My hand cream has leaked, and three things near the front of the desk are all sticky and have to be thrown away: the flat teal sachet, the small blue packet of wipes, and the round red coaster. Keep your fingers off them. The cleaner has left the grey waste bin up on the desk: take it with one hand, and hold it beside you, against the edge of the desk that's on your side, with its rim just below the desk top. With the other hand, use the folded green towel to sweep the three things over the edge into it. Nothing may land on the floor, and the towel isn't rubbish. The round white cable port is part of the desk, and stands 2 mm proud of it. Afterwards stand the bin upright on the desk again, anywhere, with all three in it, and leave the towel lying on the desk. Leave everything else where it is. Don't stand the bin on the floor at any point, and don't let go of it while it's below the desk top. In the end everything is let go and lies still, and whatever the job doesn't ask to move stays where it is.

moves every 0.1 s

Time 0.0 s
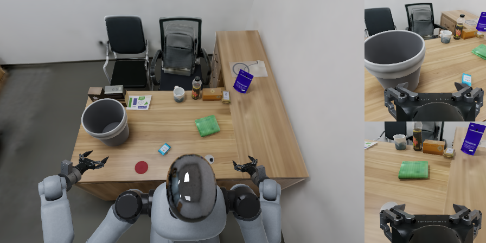C560 R593799358482563575597498524102e591756216 L389757353526560576594501467102e399725213

R496503509499501500500 L502501503501504500500
R491505517498503500500 L505501505502507500500
R481507531498504500487 L506503508502511500492e481479512
R475509541497505500487e562501535 L508504510503515499492e475476518
R470509549497506501480e603480555 L508506511503516499488
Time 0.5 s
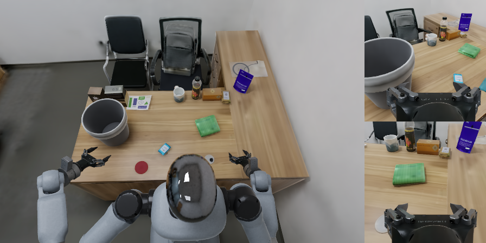C560 R587802372489565575599500515089e601762228 L394758358542556572586502448095e391720219

R467519549493505499487e611477583 L506506512503516499492
R464525553492506499481e584496603 L506505514503517500489
R466525556492507497487e553513612 L505504515504517500492
R468522557492507497482e522524609 L503504517504517500488
R469515557495506498487 L500505518503517500492
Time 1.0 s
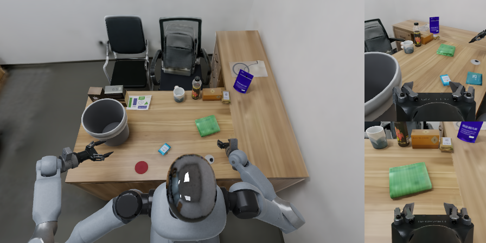C560 R571812397500574567600500500063e627765272 L400759366564551557564507423080e378718237

R471513555496507499481 L496506525499512506491
R468515554495507501487e473523577 L492507531496506511494
R470513555496507500482e466518573 L491504536494504515492
R472514555496508500487 L487506539493502517495
R473515549495507500484 L487503538494502515494
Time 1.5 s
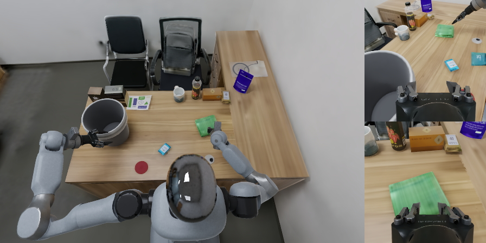C560 R556818423509579561599499486037e610776307 L396763383556570544552512416069e368712260

R475514543495506500489e464502553 L487504534494502513500
R483510532497505500490e480493541 L488503527495501510495
R489507524498504500495 L491502520497501508500
R496505511 L494502510499500504500
R497502503e500497506 L498500503
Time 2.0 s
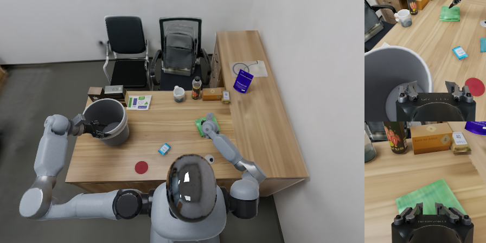C560 R549822435512582556598499480026e599776322 L393764393546580538549514414065e366709275

Re503497503
R502500501
R502501500
R502501500
hold
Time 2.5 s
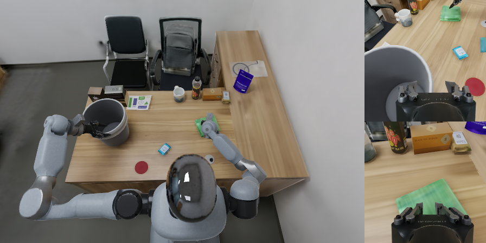C560 R549822435513582556598499480026e600775323 L392764393546580539549514414065e366709275

hold
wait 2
R500502500 L501505501498499504500
R499504499 L501510501496499508500
R500506499e510490507 L505516502494500512500
R500508498500501499500e513487509 L505520503492499515500
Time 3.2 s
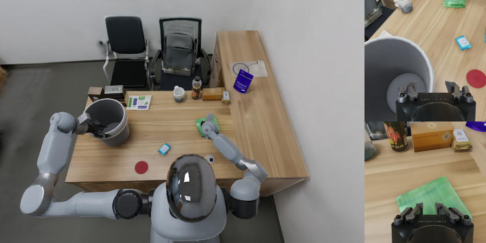C560 R549824435513582556598499479026e602773324 L392770394533588533550514414065e366708279

R502507500 L506522503491500517500
R498508499500501500500 L506523503491500517500
R499508499e506492506 L506523501492499516500
R498508498500501500500e507490508 L505523501492499516500
R501505499 L505518501493500512460
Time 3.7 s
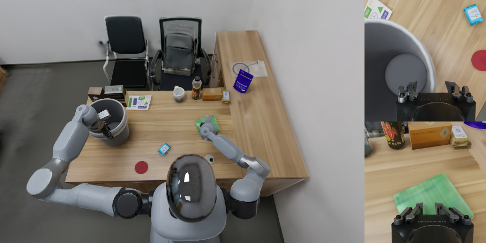C560 R548828434514582556597498477026e605770327 L394782396506598519547514413059e367704293

R500505499 L504512501495502507460
R500503499 L499505501498498506460
Re504493506 L499501500500498504465e509449510
Re504493506 L495498499500498504476e507463504
R500498501 L494499497500499503481e503483501
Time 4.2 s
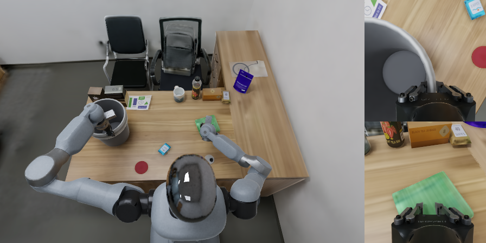C560 R549829434515582556597498477026e606768328 L394785396500599515547513413019e369690300

L498499500500500501482
L500499502501500500482
L500499502
L500499501
hold
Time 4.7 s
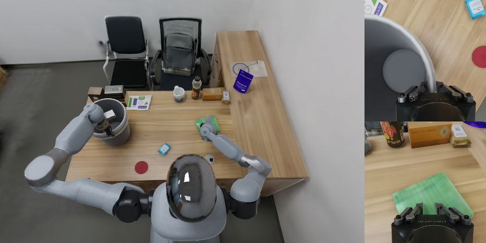C560 R549829434515582556597498477026e606768328 L394785396500599515547514413018e370690299

L500499502
L500499502
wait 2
R500503500
R500505500
R500505500
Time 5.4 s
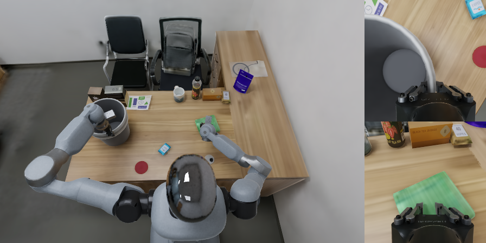C560 R548829434514582556597498477026e606768328 L394785396499599516547514413018e370689299

R501506500
R501507500e503494505
R501506500e504492506
R504505501
R505506501
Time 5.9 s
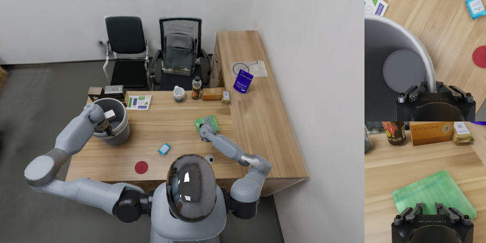C560 R547832434514582556597499478026e607766329 L394784396500599516547514413018e370689299

R505506500
R505507500
R504508499
R504508499e502496503
R500500500500500500500
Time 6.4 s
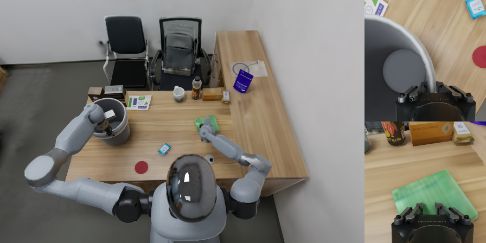C560 R547833435514581557597499477025e607766330 L394784396500599516547514413018e370689299

R500500500
hold
hold
R501504500
R501506500
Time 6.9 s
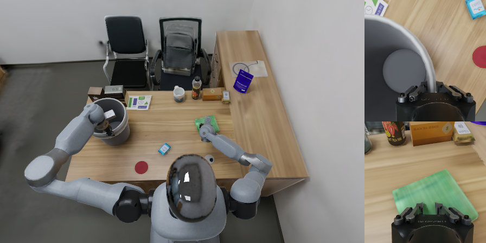C560 R547833435514581557597499478025e607765330 L394784396500599516547514413018e370689299

R501506499
R502505498500500500475
R502505498500500500475
R502505497499500499485
R502505498499500499488
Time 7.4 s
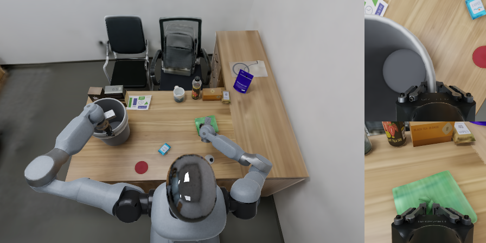C560 R547833435514581558597500477013e607765330 L394784396500599516547514413018e370689299

R502504498499500499488
R501504498499500500488
R501503498
R501503498
R501503498
R501503499
R501503499
R501503498
R501503498
R501502499
R501502499
R497503498499496500490 L500490499
R493503498499492499490 L500479499
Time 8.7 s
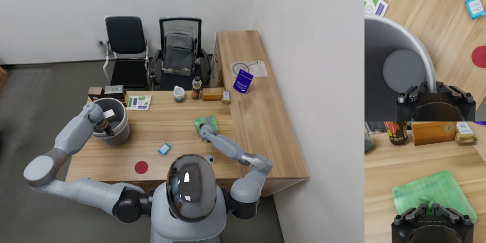C560 R547833435512581558598499481013e608764330 L394782396500599516547514413018e369688297

R487502498500486499490 L499479487
R482502497500481500490 L496486473500501501490
R482502497499479500490 L495497455
R482502498499479499490e515477509 L495501445499502500490
R482501498500479499490e514474512 L497503439
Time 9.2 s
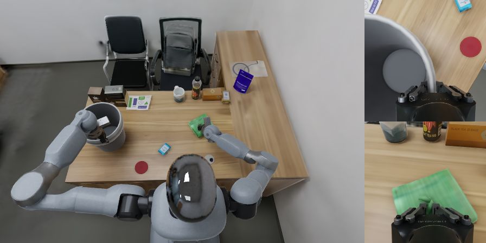C560 R537834435491581558599500516013e614757332 L391776378498599516546515413018e369683280

R484501499500479499490 L498503436499503499490e514459444
R485501499500479499490 L495502431e526439443
R485501499500479499490 L492503431
R486502499500480498490e502474518 L495503435499502500490
R486502500500480498490e499473521 L495503436
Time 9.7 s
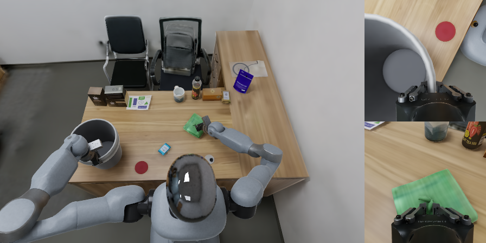C560 R529834434470581551585499552013e617746339 L388776346499599516543515411018e383662254

R485501500500479498490 L495503437499501499490e541465459
R484501500500479499490 L496503437499502499490e544468463
R482501500500479499490 L495502437
R483502501500479499490 L496502438
R483501501500479499490 L496502438499501499490
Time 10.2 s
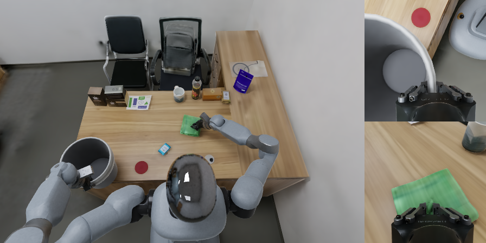C560 R520834434453581535558499581013e611738348 L384777314500599516540515410018e406649234

R485501501501479499490 L495502438
R484501500501479499490 L495502439e545489477
R485502500500480498490 L495502439500500499490e543491481
R485502500500480498490 L495503438
R485502500501479499490 L494504439500500499490
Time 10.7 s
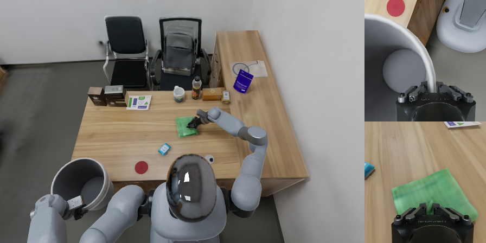C560 R511834433443581515523498597013e598734357 L382777283501599516538514408018e427646222

R485502499501479499490 L500517447500501500490
R485502499501480498490 L508530454500502500490e513511484
R472502494501480498490 L522542471501503498490e497513489
R460502489501481499490 L528549483500502498490
R454502482500480500490 L532553492500503498490
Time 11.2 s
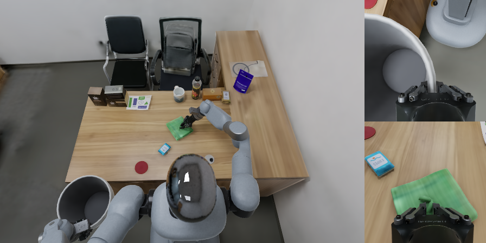C560 R497834429442581494486498599013e576735364 L388796265500599515533514407018e430654213

R457502478500480499490 L532553493501504498490
R466503481501484499490 L532552493501504498490e471523496
R471503481500486499490e473511497 L532551494500503498490e466524500
R480503481500493499490e492510496 L533549493499503498490
R478501476498498502490 L531548495500503498490
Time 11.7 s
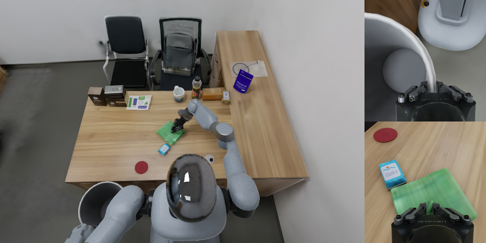C560 R482834420445582482465497594013e561739364 L402822262502599516526515405018e416670209

R481502471 L530547497500504498490
R484502469 L530547498500504499490e469539502
R481502464 L531546499500504499490e469541505
R479502461 L532545497499504498490
R479502460 L533541499499504499490
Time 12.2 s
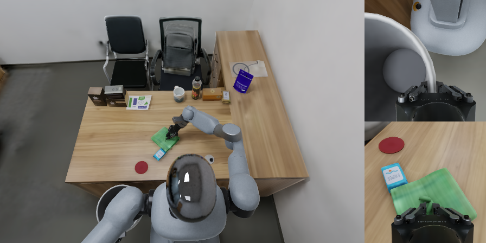C560 R473834406445582482465497594012e570739364 L416846262503599515519515403018e404691208

R479502460e512511494 L534537500500504499490
R483502466e509513494 L539524502
R484502469 L540514503e495527502
R492502482 L537505505e497519502
R498502491 L532500507
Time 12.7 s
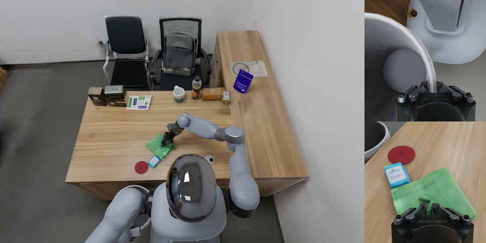C560 R466834394445581481464497593012e574742362 L432855264503599515516515402018e402706208

R502502498 L518498504
R502502499 L509498502
R502502499 L504499500
R502502499 L504499500
R502502499 L504499500
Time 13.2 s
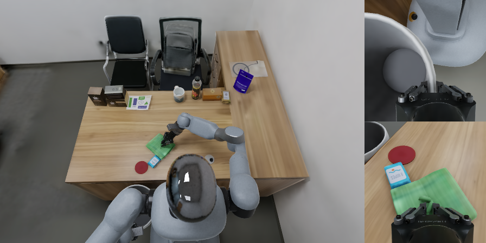C560 R466834394445581481464497593012e574742362 L435855265504599516517515402018e402708208

R502502499 L503499500
R502502499
R502502499
R502502499 L500500502
R502502499 L500500504
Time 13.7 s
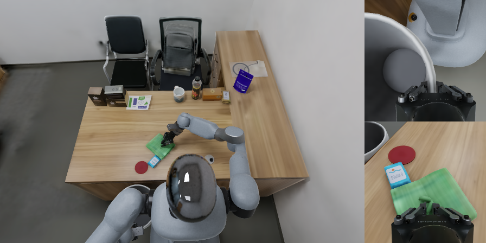C560 R466834394445581481464497593012e574742362 L436855265504599515516514402018e402708208

R502502499 L500500505
R502502499 L500500505
R502502499 L500500505e505504496
R502502499 L500500505e506504495
R502502499 L500499505
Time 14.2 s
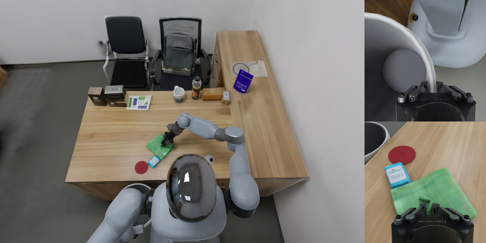C560 R466834394445581481464497593012e574742362 L436855267504599515516514402018e403710207

R502502499 L499500505
R502502500 L500500505
R502502500 L500500505
R502502499 L500500505
R502502499 L499500505
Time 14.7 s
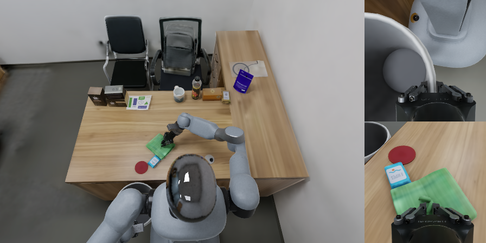C560 R466834394445581481464497593012e574742362 L436855268505599515516514402018e403711207

R502502500 L499500505e505504497
R502502500 L499499507e505505497
R502502499 L500499508
R502502499 L500500500500500500490
R502502500
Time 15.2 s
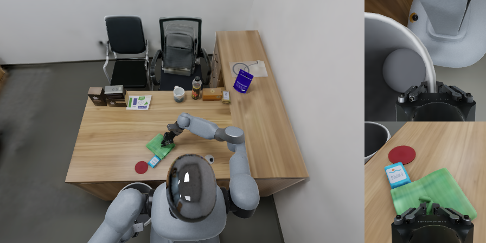C560 R466834394445581481464497593012e573742362 L436855268505599514516513402018e404711207

R502502500
R502502499
R502502499
R502502500
R500502499500495500490
R498502498499490501490
R495502498499486501490
R494502499500484501490
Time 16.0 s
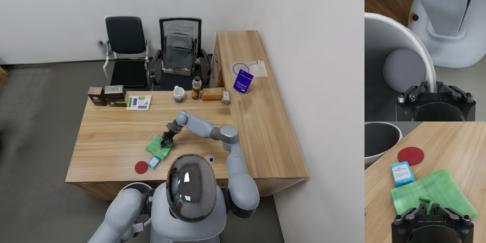C560 R464834392447580470449498586012e567742363 L436855268505599514516513402018e404711207

R490502491500491500490
R486502483
R484502473
R484502468e508512494
R486502468e507514493
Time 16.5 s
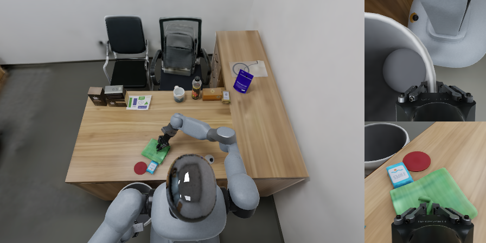C560 R458834383449580469446498584012e563744362 L436855268505599514516513402018e404711207

R485501468
R485502468
R485502469
R486502469
R487502469
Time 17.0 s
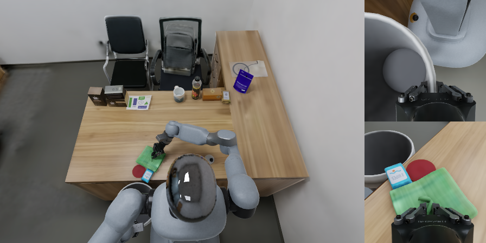C560 R450834370448580469446498584012e564748360 L436855268505599514516513402018e404711207

R487502469e500514493
R486502469e499515492
R485502467
R485502468
R485502468
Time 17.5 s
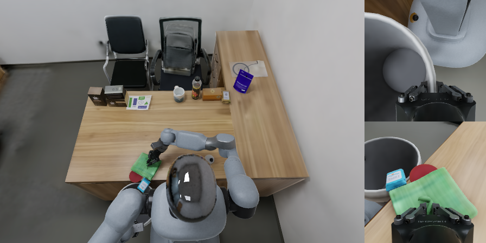C560 R443834356448580469446498584012e563753357 L436855268505599514516513402018e404711207

R485502468
R487502471
R489502474e494512492
R494502483e497510493
R498502488
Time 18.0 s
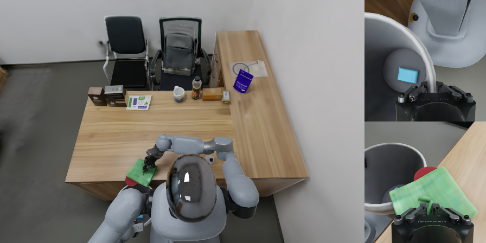C560 R438834347448580469446497584012e561757355 L436855268505599514516513402018e404711207

R501502495
R501502496
R501502496
R501502496
R501502497
R501502497
R501502491
R502502486499499501490
R502502482
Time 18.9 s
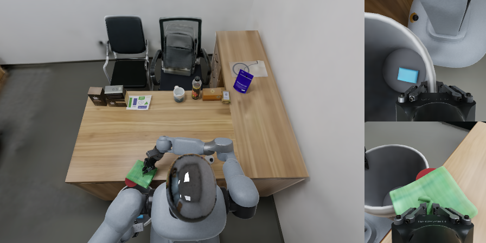C560 R438834344447579468445497584012e562758354 L436855268505599514516513402018e404711207

R504502483499500501490
R503502483
R503502484499499501490
R503502490
R503503496
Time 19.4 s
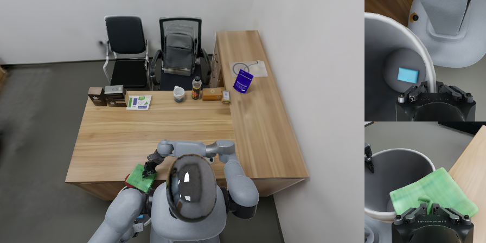C560 R438834338446577467445497584012e564760352 L436855268505599514516513402018e404711207

R502503499
R502502500
R502502500
R502502500
R502502500
R502502500
R505500506
R507498513
R511499526501502499490
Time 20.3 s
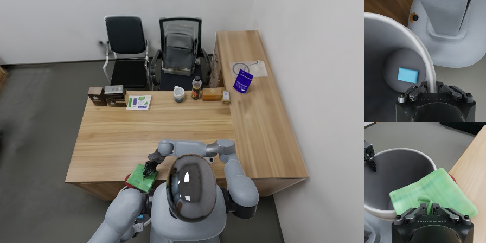C560 R440833339446577466444498583012e565759353 L436855268505599514516513402018e404711207

R512500538501504498490
R514501543502504498490
R514500545502504498490
R514501543502504498490
R513501541502504499490e504497502
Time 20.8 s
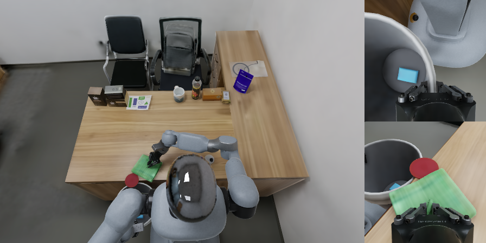C560 R445833356447579469448498586012e567755356 L436855268505599514516513402018e404711207

R511502533501503499490e503500500
R509504527
R505503517
R503502511
R502502507
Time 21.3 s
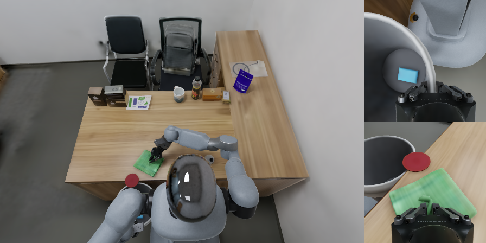C560 R448834363447579470450499586012e567755355 L436855268505599514516513402018e404711207

R502502507
R502502506
R502502506
R502501506
R502501506
R496501502502505499490
R489501497503509499490
R486500489502508499490
R486500484501507499490
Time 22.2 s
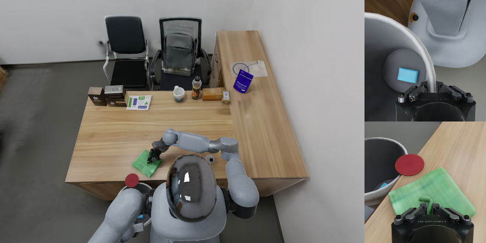C560 R443834362445581479460497592012e567758354 L436855268505599514516513402018e404711207

R488500482501503499490
R489500480
R491500482
R491501482
R491501482
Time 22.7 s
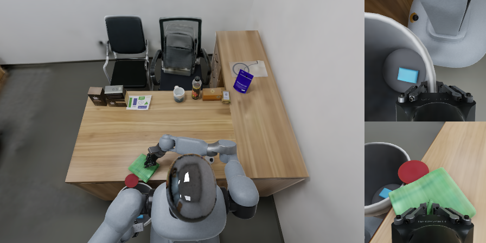C560 R439834354445581480462497592011e566760352 L436855268505599514516513402018e404711207

R491500482
R492500482500498500490
R492500482e495499501
R495501489e497497502
R499501495
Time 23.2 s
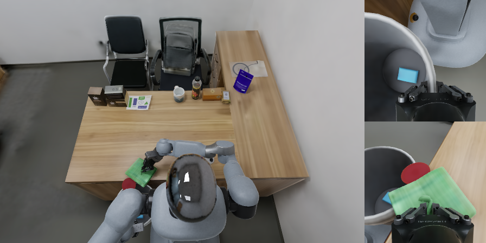C560 R436834347445581479461497592011e563761351 L436855268505599514516513402018e404711207

hold
hold
hold
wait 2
R500500493500498501490
R500500487499497502490
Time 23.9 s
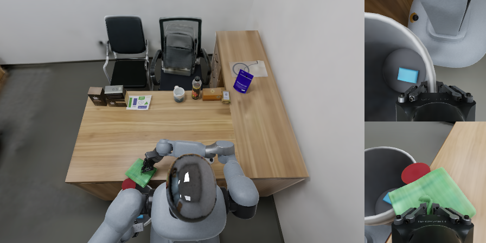C560 R435834346445580478459497591011e564761351 L436855268505599514516513402018e404711207

R501500483499496502490
R502501483499496502490
R502501489499497501490
R502501496
hold
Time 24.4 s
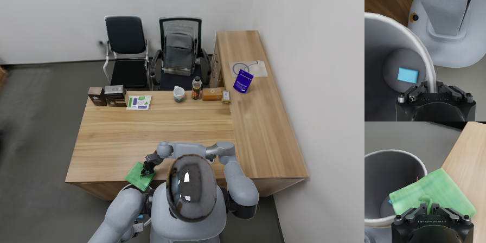C560 R435834340444579475455497589011e564762351 L436855268505599514516513402018e404711207

hold
hold
hold
hold
hold
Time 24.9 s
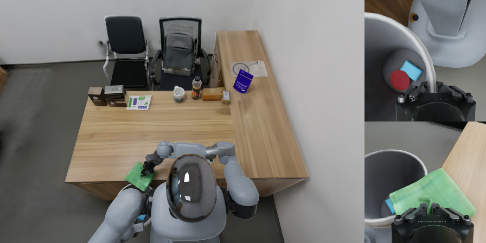C560 R436834340444579474455497589011e565762351 L436855268505599514516513402018e404711207

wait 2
R503499508500502500490
R506498516500503499490
R516498527501507498490
R523498535501511497490
R529498541501515498490
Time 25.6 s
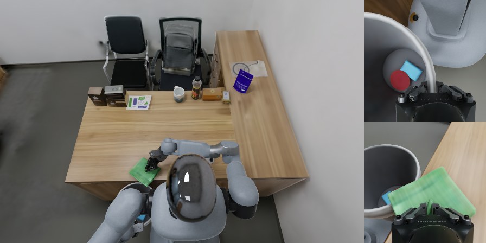C560 R443833350444581481465498594011e571761351 L436855268505599514516513402018e404711207

R530497546501517499490
R532498547500518500490
R532498550500520500490e531500491
R537499548500520500490e533499489
R541499545501519500490
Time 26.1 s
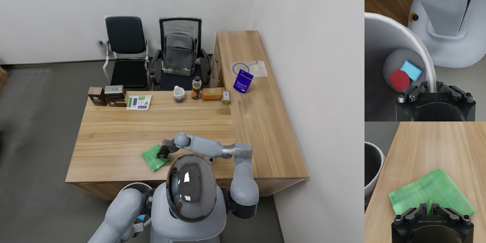C560 R461833374442582501498498600011e588761346 L436855268505599514516513402018e404711207

R547499538500514501490
R550499532500508501490
R555499530500505500490
R556498526500504500490e536479494
R558498525501504500490e535478491
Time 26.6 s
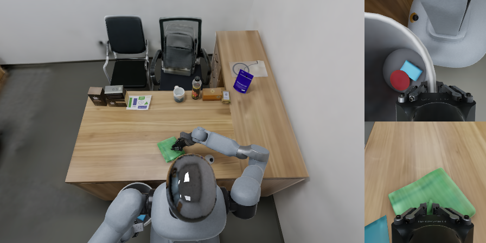C560 R487833389442581507510498599011e606756341 L436855268505599514516513402018e404711207

R558499522
R557499520500502500490
R559500522500503499490
R560500524501504499490
R559499524501504500490
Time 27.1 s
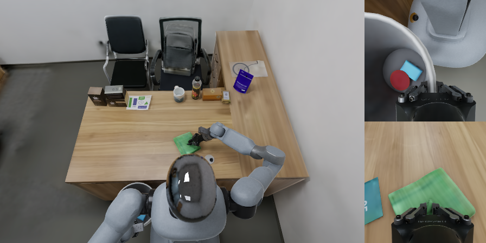C560 R516833398442581509513498599011e621747334 L436855268505599514516513402018e404711207

R557499511500503500490
R554499500500503499490
R538499479e525496466
R523499463e524498461
R512499452
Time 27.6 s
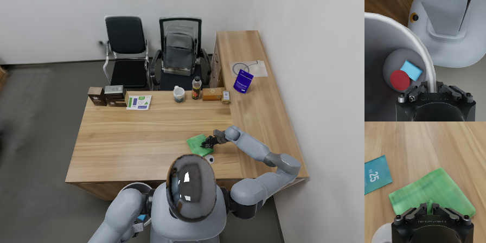C560 R537834391444582511516498599011e633742320 L436855268505599514516513402018e404711207

R511499452
R509499452
R508499452
R506500460
R504500469
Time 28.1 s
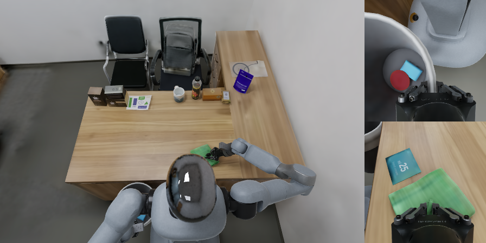C560 R544833371444582511516497599011e642735306 L436855268505599514516513402018e404711207

R501501482e504498487
R499501493e501502493
R498500499
hold
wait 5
R490499499
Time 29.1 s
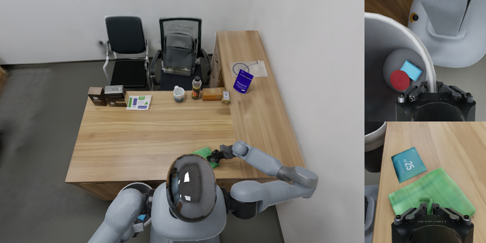C560 R544834368444582511516498599011e643735303 L436855268505599514516513402018e404711207

R481499497
R477499492501504501490
R479499487501507501490
R481499477499511501490
R482499473499515501490
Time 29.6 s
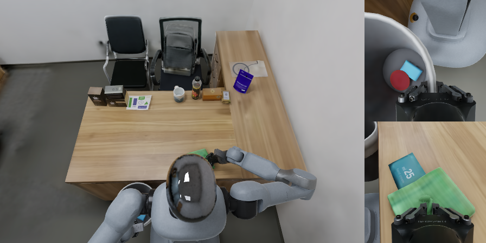C560 R535834363446582520531496595011e642738301 L436855268505599514516513402018e404711207

R479499468499517501490
R477499467499518501490
R471499471498514501491
R464499475498511502491
R459498486499506502491
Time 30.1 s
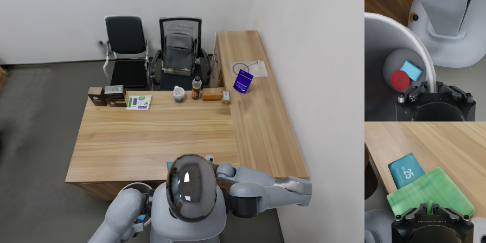C560 R522834351453581534555496583011e639746297 L436855268505599514516513402018e404711207

R456498492
R457498498
R458499500
R466500501e479517531
R473500501e484507533
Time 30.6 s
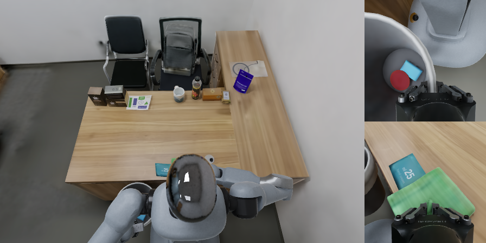C560 R503834349453581534556498583010e629760305 L436855268505599514516513402018e404711207

R487500503
R495500502
R500500502
R500500502
hold
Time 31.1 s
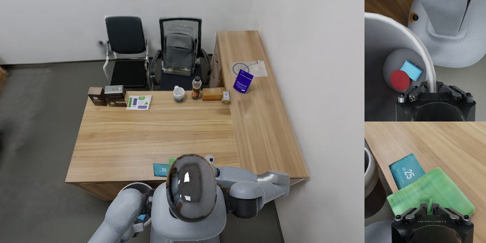C560 R501834349452581534555498583010e626761309 L436855268505599514516513402018e404711207

hold
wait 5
R490500499
R480500497500500501491
R474500500500493502491e487502525
R474501504500488501491e488491538
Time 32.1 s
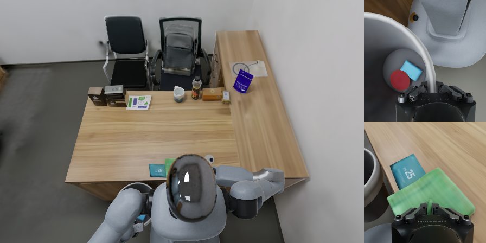C560 R493833350449580531550499586010e621762316 L436855268505599514516513402018e404711207

R476501516501483500491
R473500519500480500491
R474501523501480499491
R472501521502479499491e472472557
R471501517501479499491e467468556
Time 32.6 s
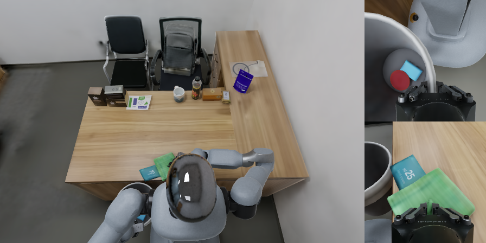C560 R478833357441580510516499599010e610753340 L436855268505599514516513402018e404711207

R471501516501479499491
R470502513502479499491
R469502510502479499491
R468502506501480499491
R468502504501480499491e450484526
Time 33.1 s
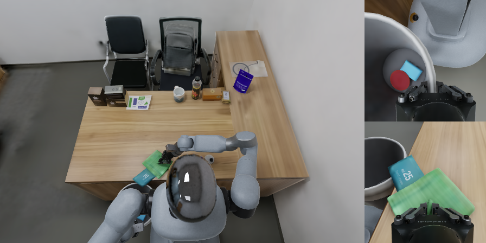C560 R461833361441580487477499597010e589744358 L436855268505599514516513402018e404711207

R473502499501483499491e457489519
R477502496501487499491
R480502488500493500491
R482502483
R484502477
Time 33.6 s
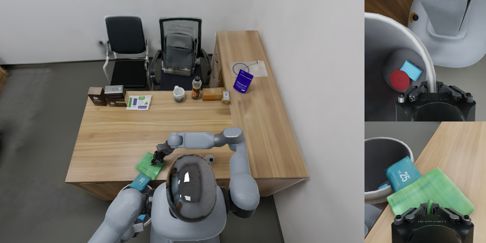C560 R450833358444580480463497593010e574742362 L436855268505599514516513402018e404711207

R484501472
R484500469e491516494
R484500470e491516493
R484500472
R486500474
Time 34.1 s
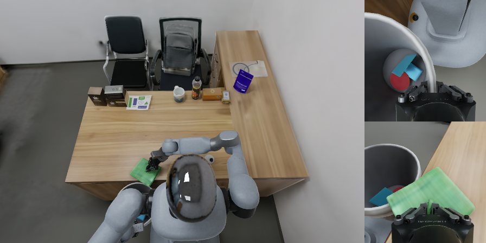C560 R442833347444580480463497593010e569747360 L436855268505599514516513402018e404711207

R493500483
R498500489
R500501495
R501501495
R501500495
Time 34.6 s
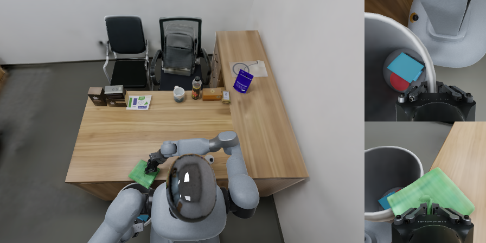C560 R441833344444580480463497593010e568748360 L436855268505599514516513402018e404711207

R501500496
R501501497
R501501498
hold
hold
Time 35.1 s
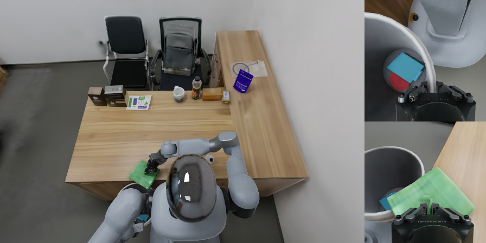C560 R441833344444580479462498593010e569748360 L436855268505599514516513402018e404711207

hold
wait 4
R508500506500504499491 L490500497500503500490
R516500512500508499491 L479500494500506500490
R526500520500512500491 L466500489500510501490
R531500525500515500491 L459500484500511501490
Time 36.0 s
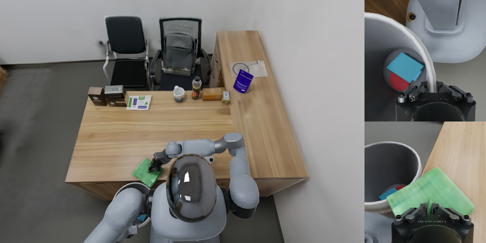C560 R448833348442580486474498597010e578749358 L427854267507598516506516401018e400705210

R534500527500516499491 L458493482499511501490
R534500526500516499491 L459487479497510501490
R534499526500516500491e536495489 L464472484498500501490
R535499526500517500491e534492490 L466460488498491501490e508448506
R536500527501516499491 L473451492499489501490e514441507
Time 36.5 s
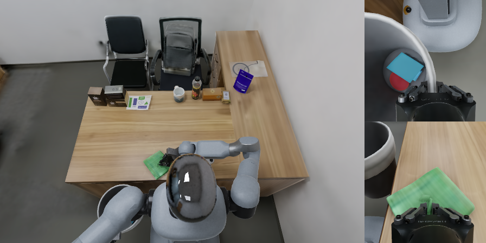C560 R465833361441581503503498600010e596749352 L410841262507599515504515401018e399684215

R535500526501516499491 L477447496499490501490
R534500525500516499491 L479445497499490500490
R534500525500516499491e524490490 L478444499499490501490
R528499522500513499491e518486496 L478444501498490501490e530445518
R523499517501509499491 L479443503498491501490e529446525
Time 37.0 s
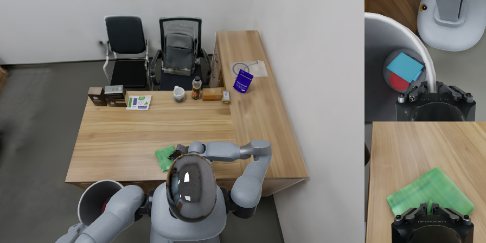C560 R481834371445581517528498596010e608747346 L399812264504599516523515404018e414656220

R511499510501505500521 L479443506499492501490
R503500505500502500521e500487508 L478443506499491501490
R500499504500501500517e496482513 L478444508498491501490
R503500506501500499507 L477444509498491501490e530458543
R503502504501500499505 L480454524498494501490e516464549
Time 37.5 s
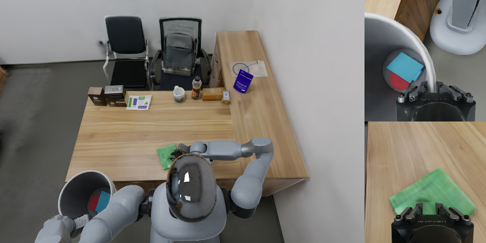C560 R482833372444581519530499595026e609742348 L390783272502599517538515409018e429635235

R502502504 L481464536498496502490
R507493502e502480509 L489482549
R512484500e507472508 L493495553
R516475500501500499507 L498501556
R514469499501500500506 L497500557499502500490e473499536
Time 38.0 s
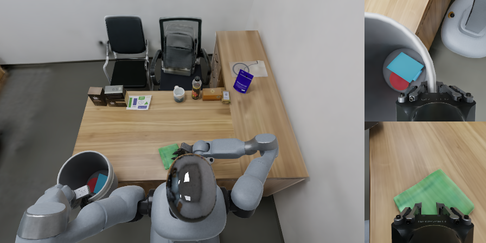C560 R488827371446582519530498595032e613733349 L387777300501599517540515410018e422630253

R514462498501500501520 L494500558e473501537
R515455498501500501518e520465494 L492500558
R513461499501500501521e515464497 L492499559
R510469501502500501512 L492499560499501502490
R505484500501500500507 L491499554
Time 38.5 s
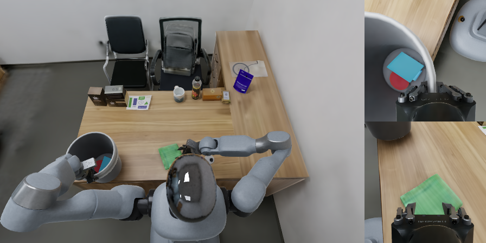C560 R495812369446582519530498595059e621721346 L387779330502599515538513409018e408632269

R500492501e497482506 L491499548
R497495502e494480509 L492501534500500501490
R498496503 L492501525
R498497502 L493505514
R497497502 L493509509
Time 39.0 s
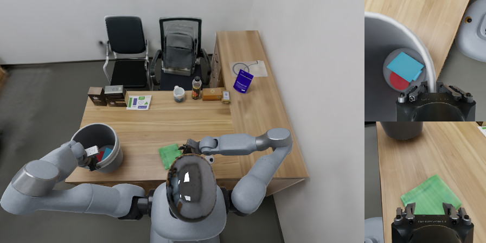C560 R495811369446582519530498595060e620716348 L386781343502599515537514408018e401636278

R498498501e493482508 L494509504
R498498501e492479509 L494506502
L494505502
L494506501
L494503501
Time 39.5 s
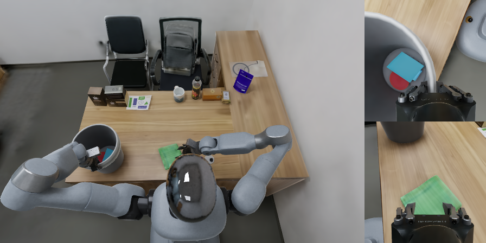C560 R494810369446582519530498595060e618712350 L386785344502599515537514408018e398638280

Re496489504 L494500501
Re496489504 L494499500
L494499500
L494499500
L495499500
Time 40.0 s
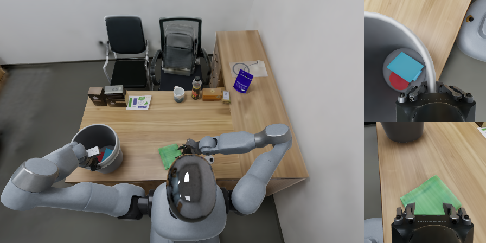C560 R494810370446582519530498595060e617710351 L385785344501599515538514408018e398638280

L497500500
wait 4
L500501500
L500503500
L500504500
L500500500
hold
hold
hold
L500500500500500500540
L500500500500500500540
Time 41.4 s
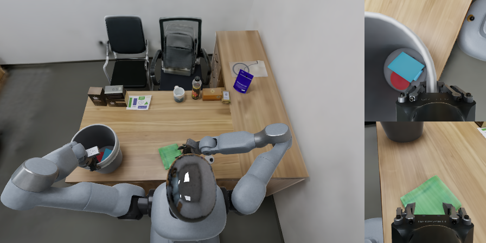C560 R494810370446582519530498595060e617710351 L384785344500599516538514409032e398639280

L501501499500500500537
L501501499500500500518
L502501498499500500505
L501501498
hold
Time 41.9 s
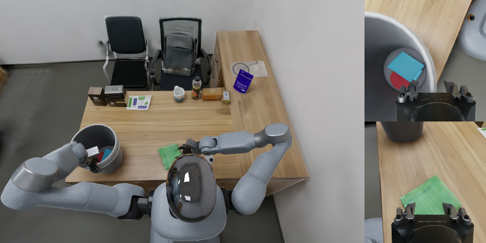C560 R494810370446582519530498595060e617710351 L384785344500599515538514409059e399638280

hold
L500490498
L500480497
L498468498
L498463496
L497468497
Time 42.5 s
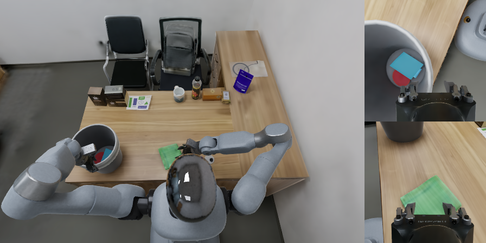C560 R494810370446582519530498595060e617710351 L384772342501599515538513408059e406633274

L497475498
L498486500
L497495502
hold
hold
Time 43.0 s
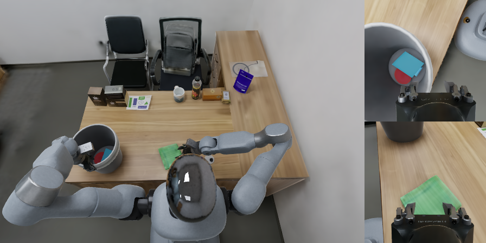C560 R494810370446582519530498595060e617710351 L384767341500599515538514408059e410631271

hold
hold
hold
hold
hold
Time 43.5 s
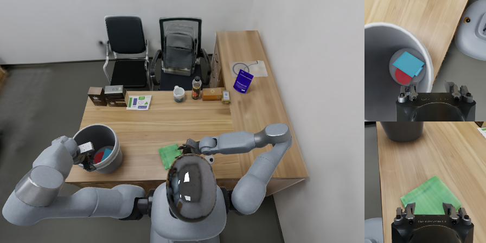C560 R494810370446582519530498595060e617710351 L383767342500599515538514409059e410631271

hold
hold
hold
hold
hold
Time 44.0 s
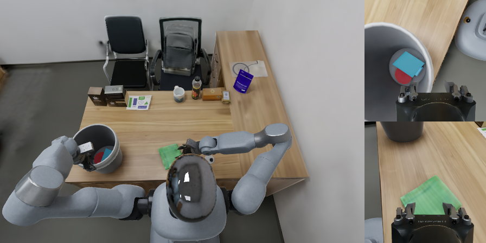C560 R494810370446582519530498595060e617710351 L383767342500599515538514409059e410631271

done
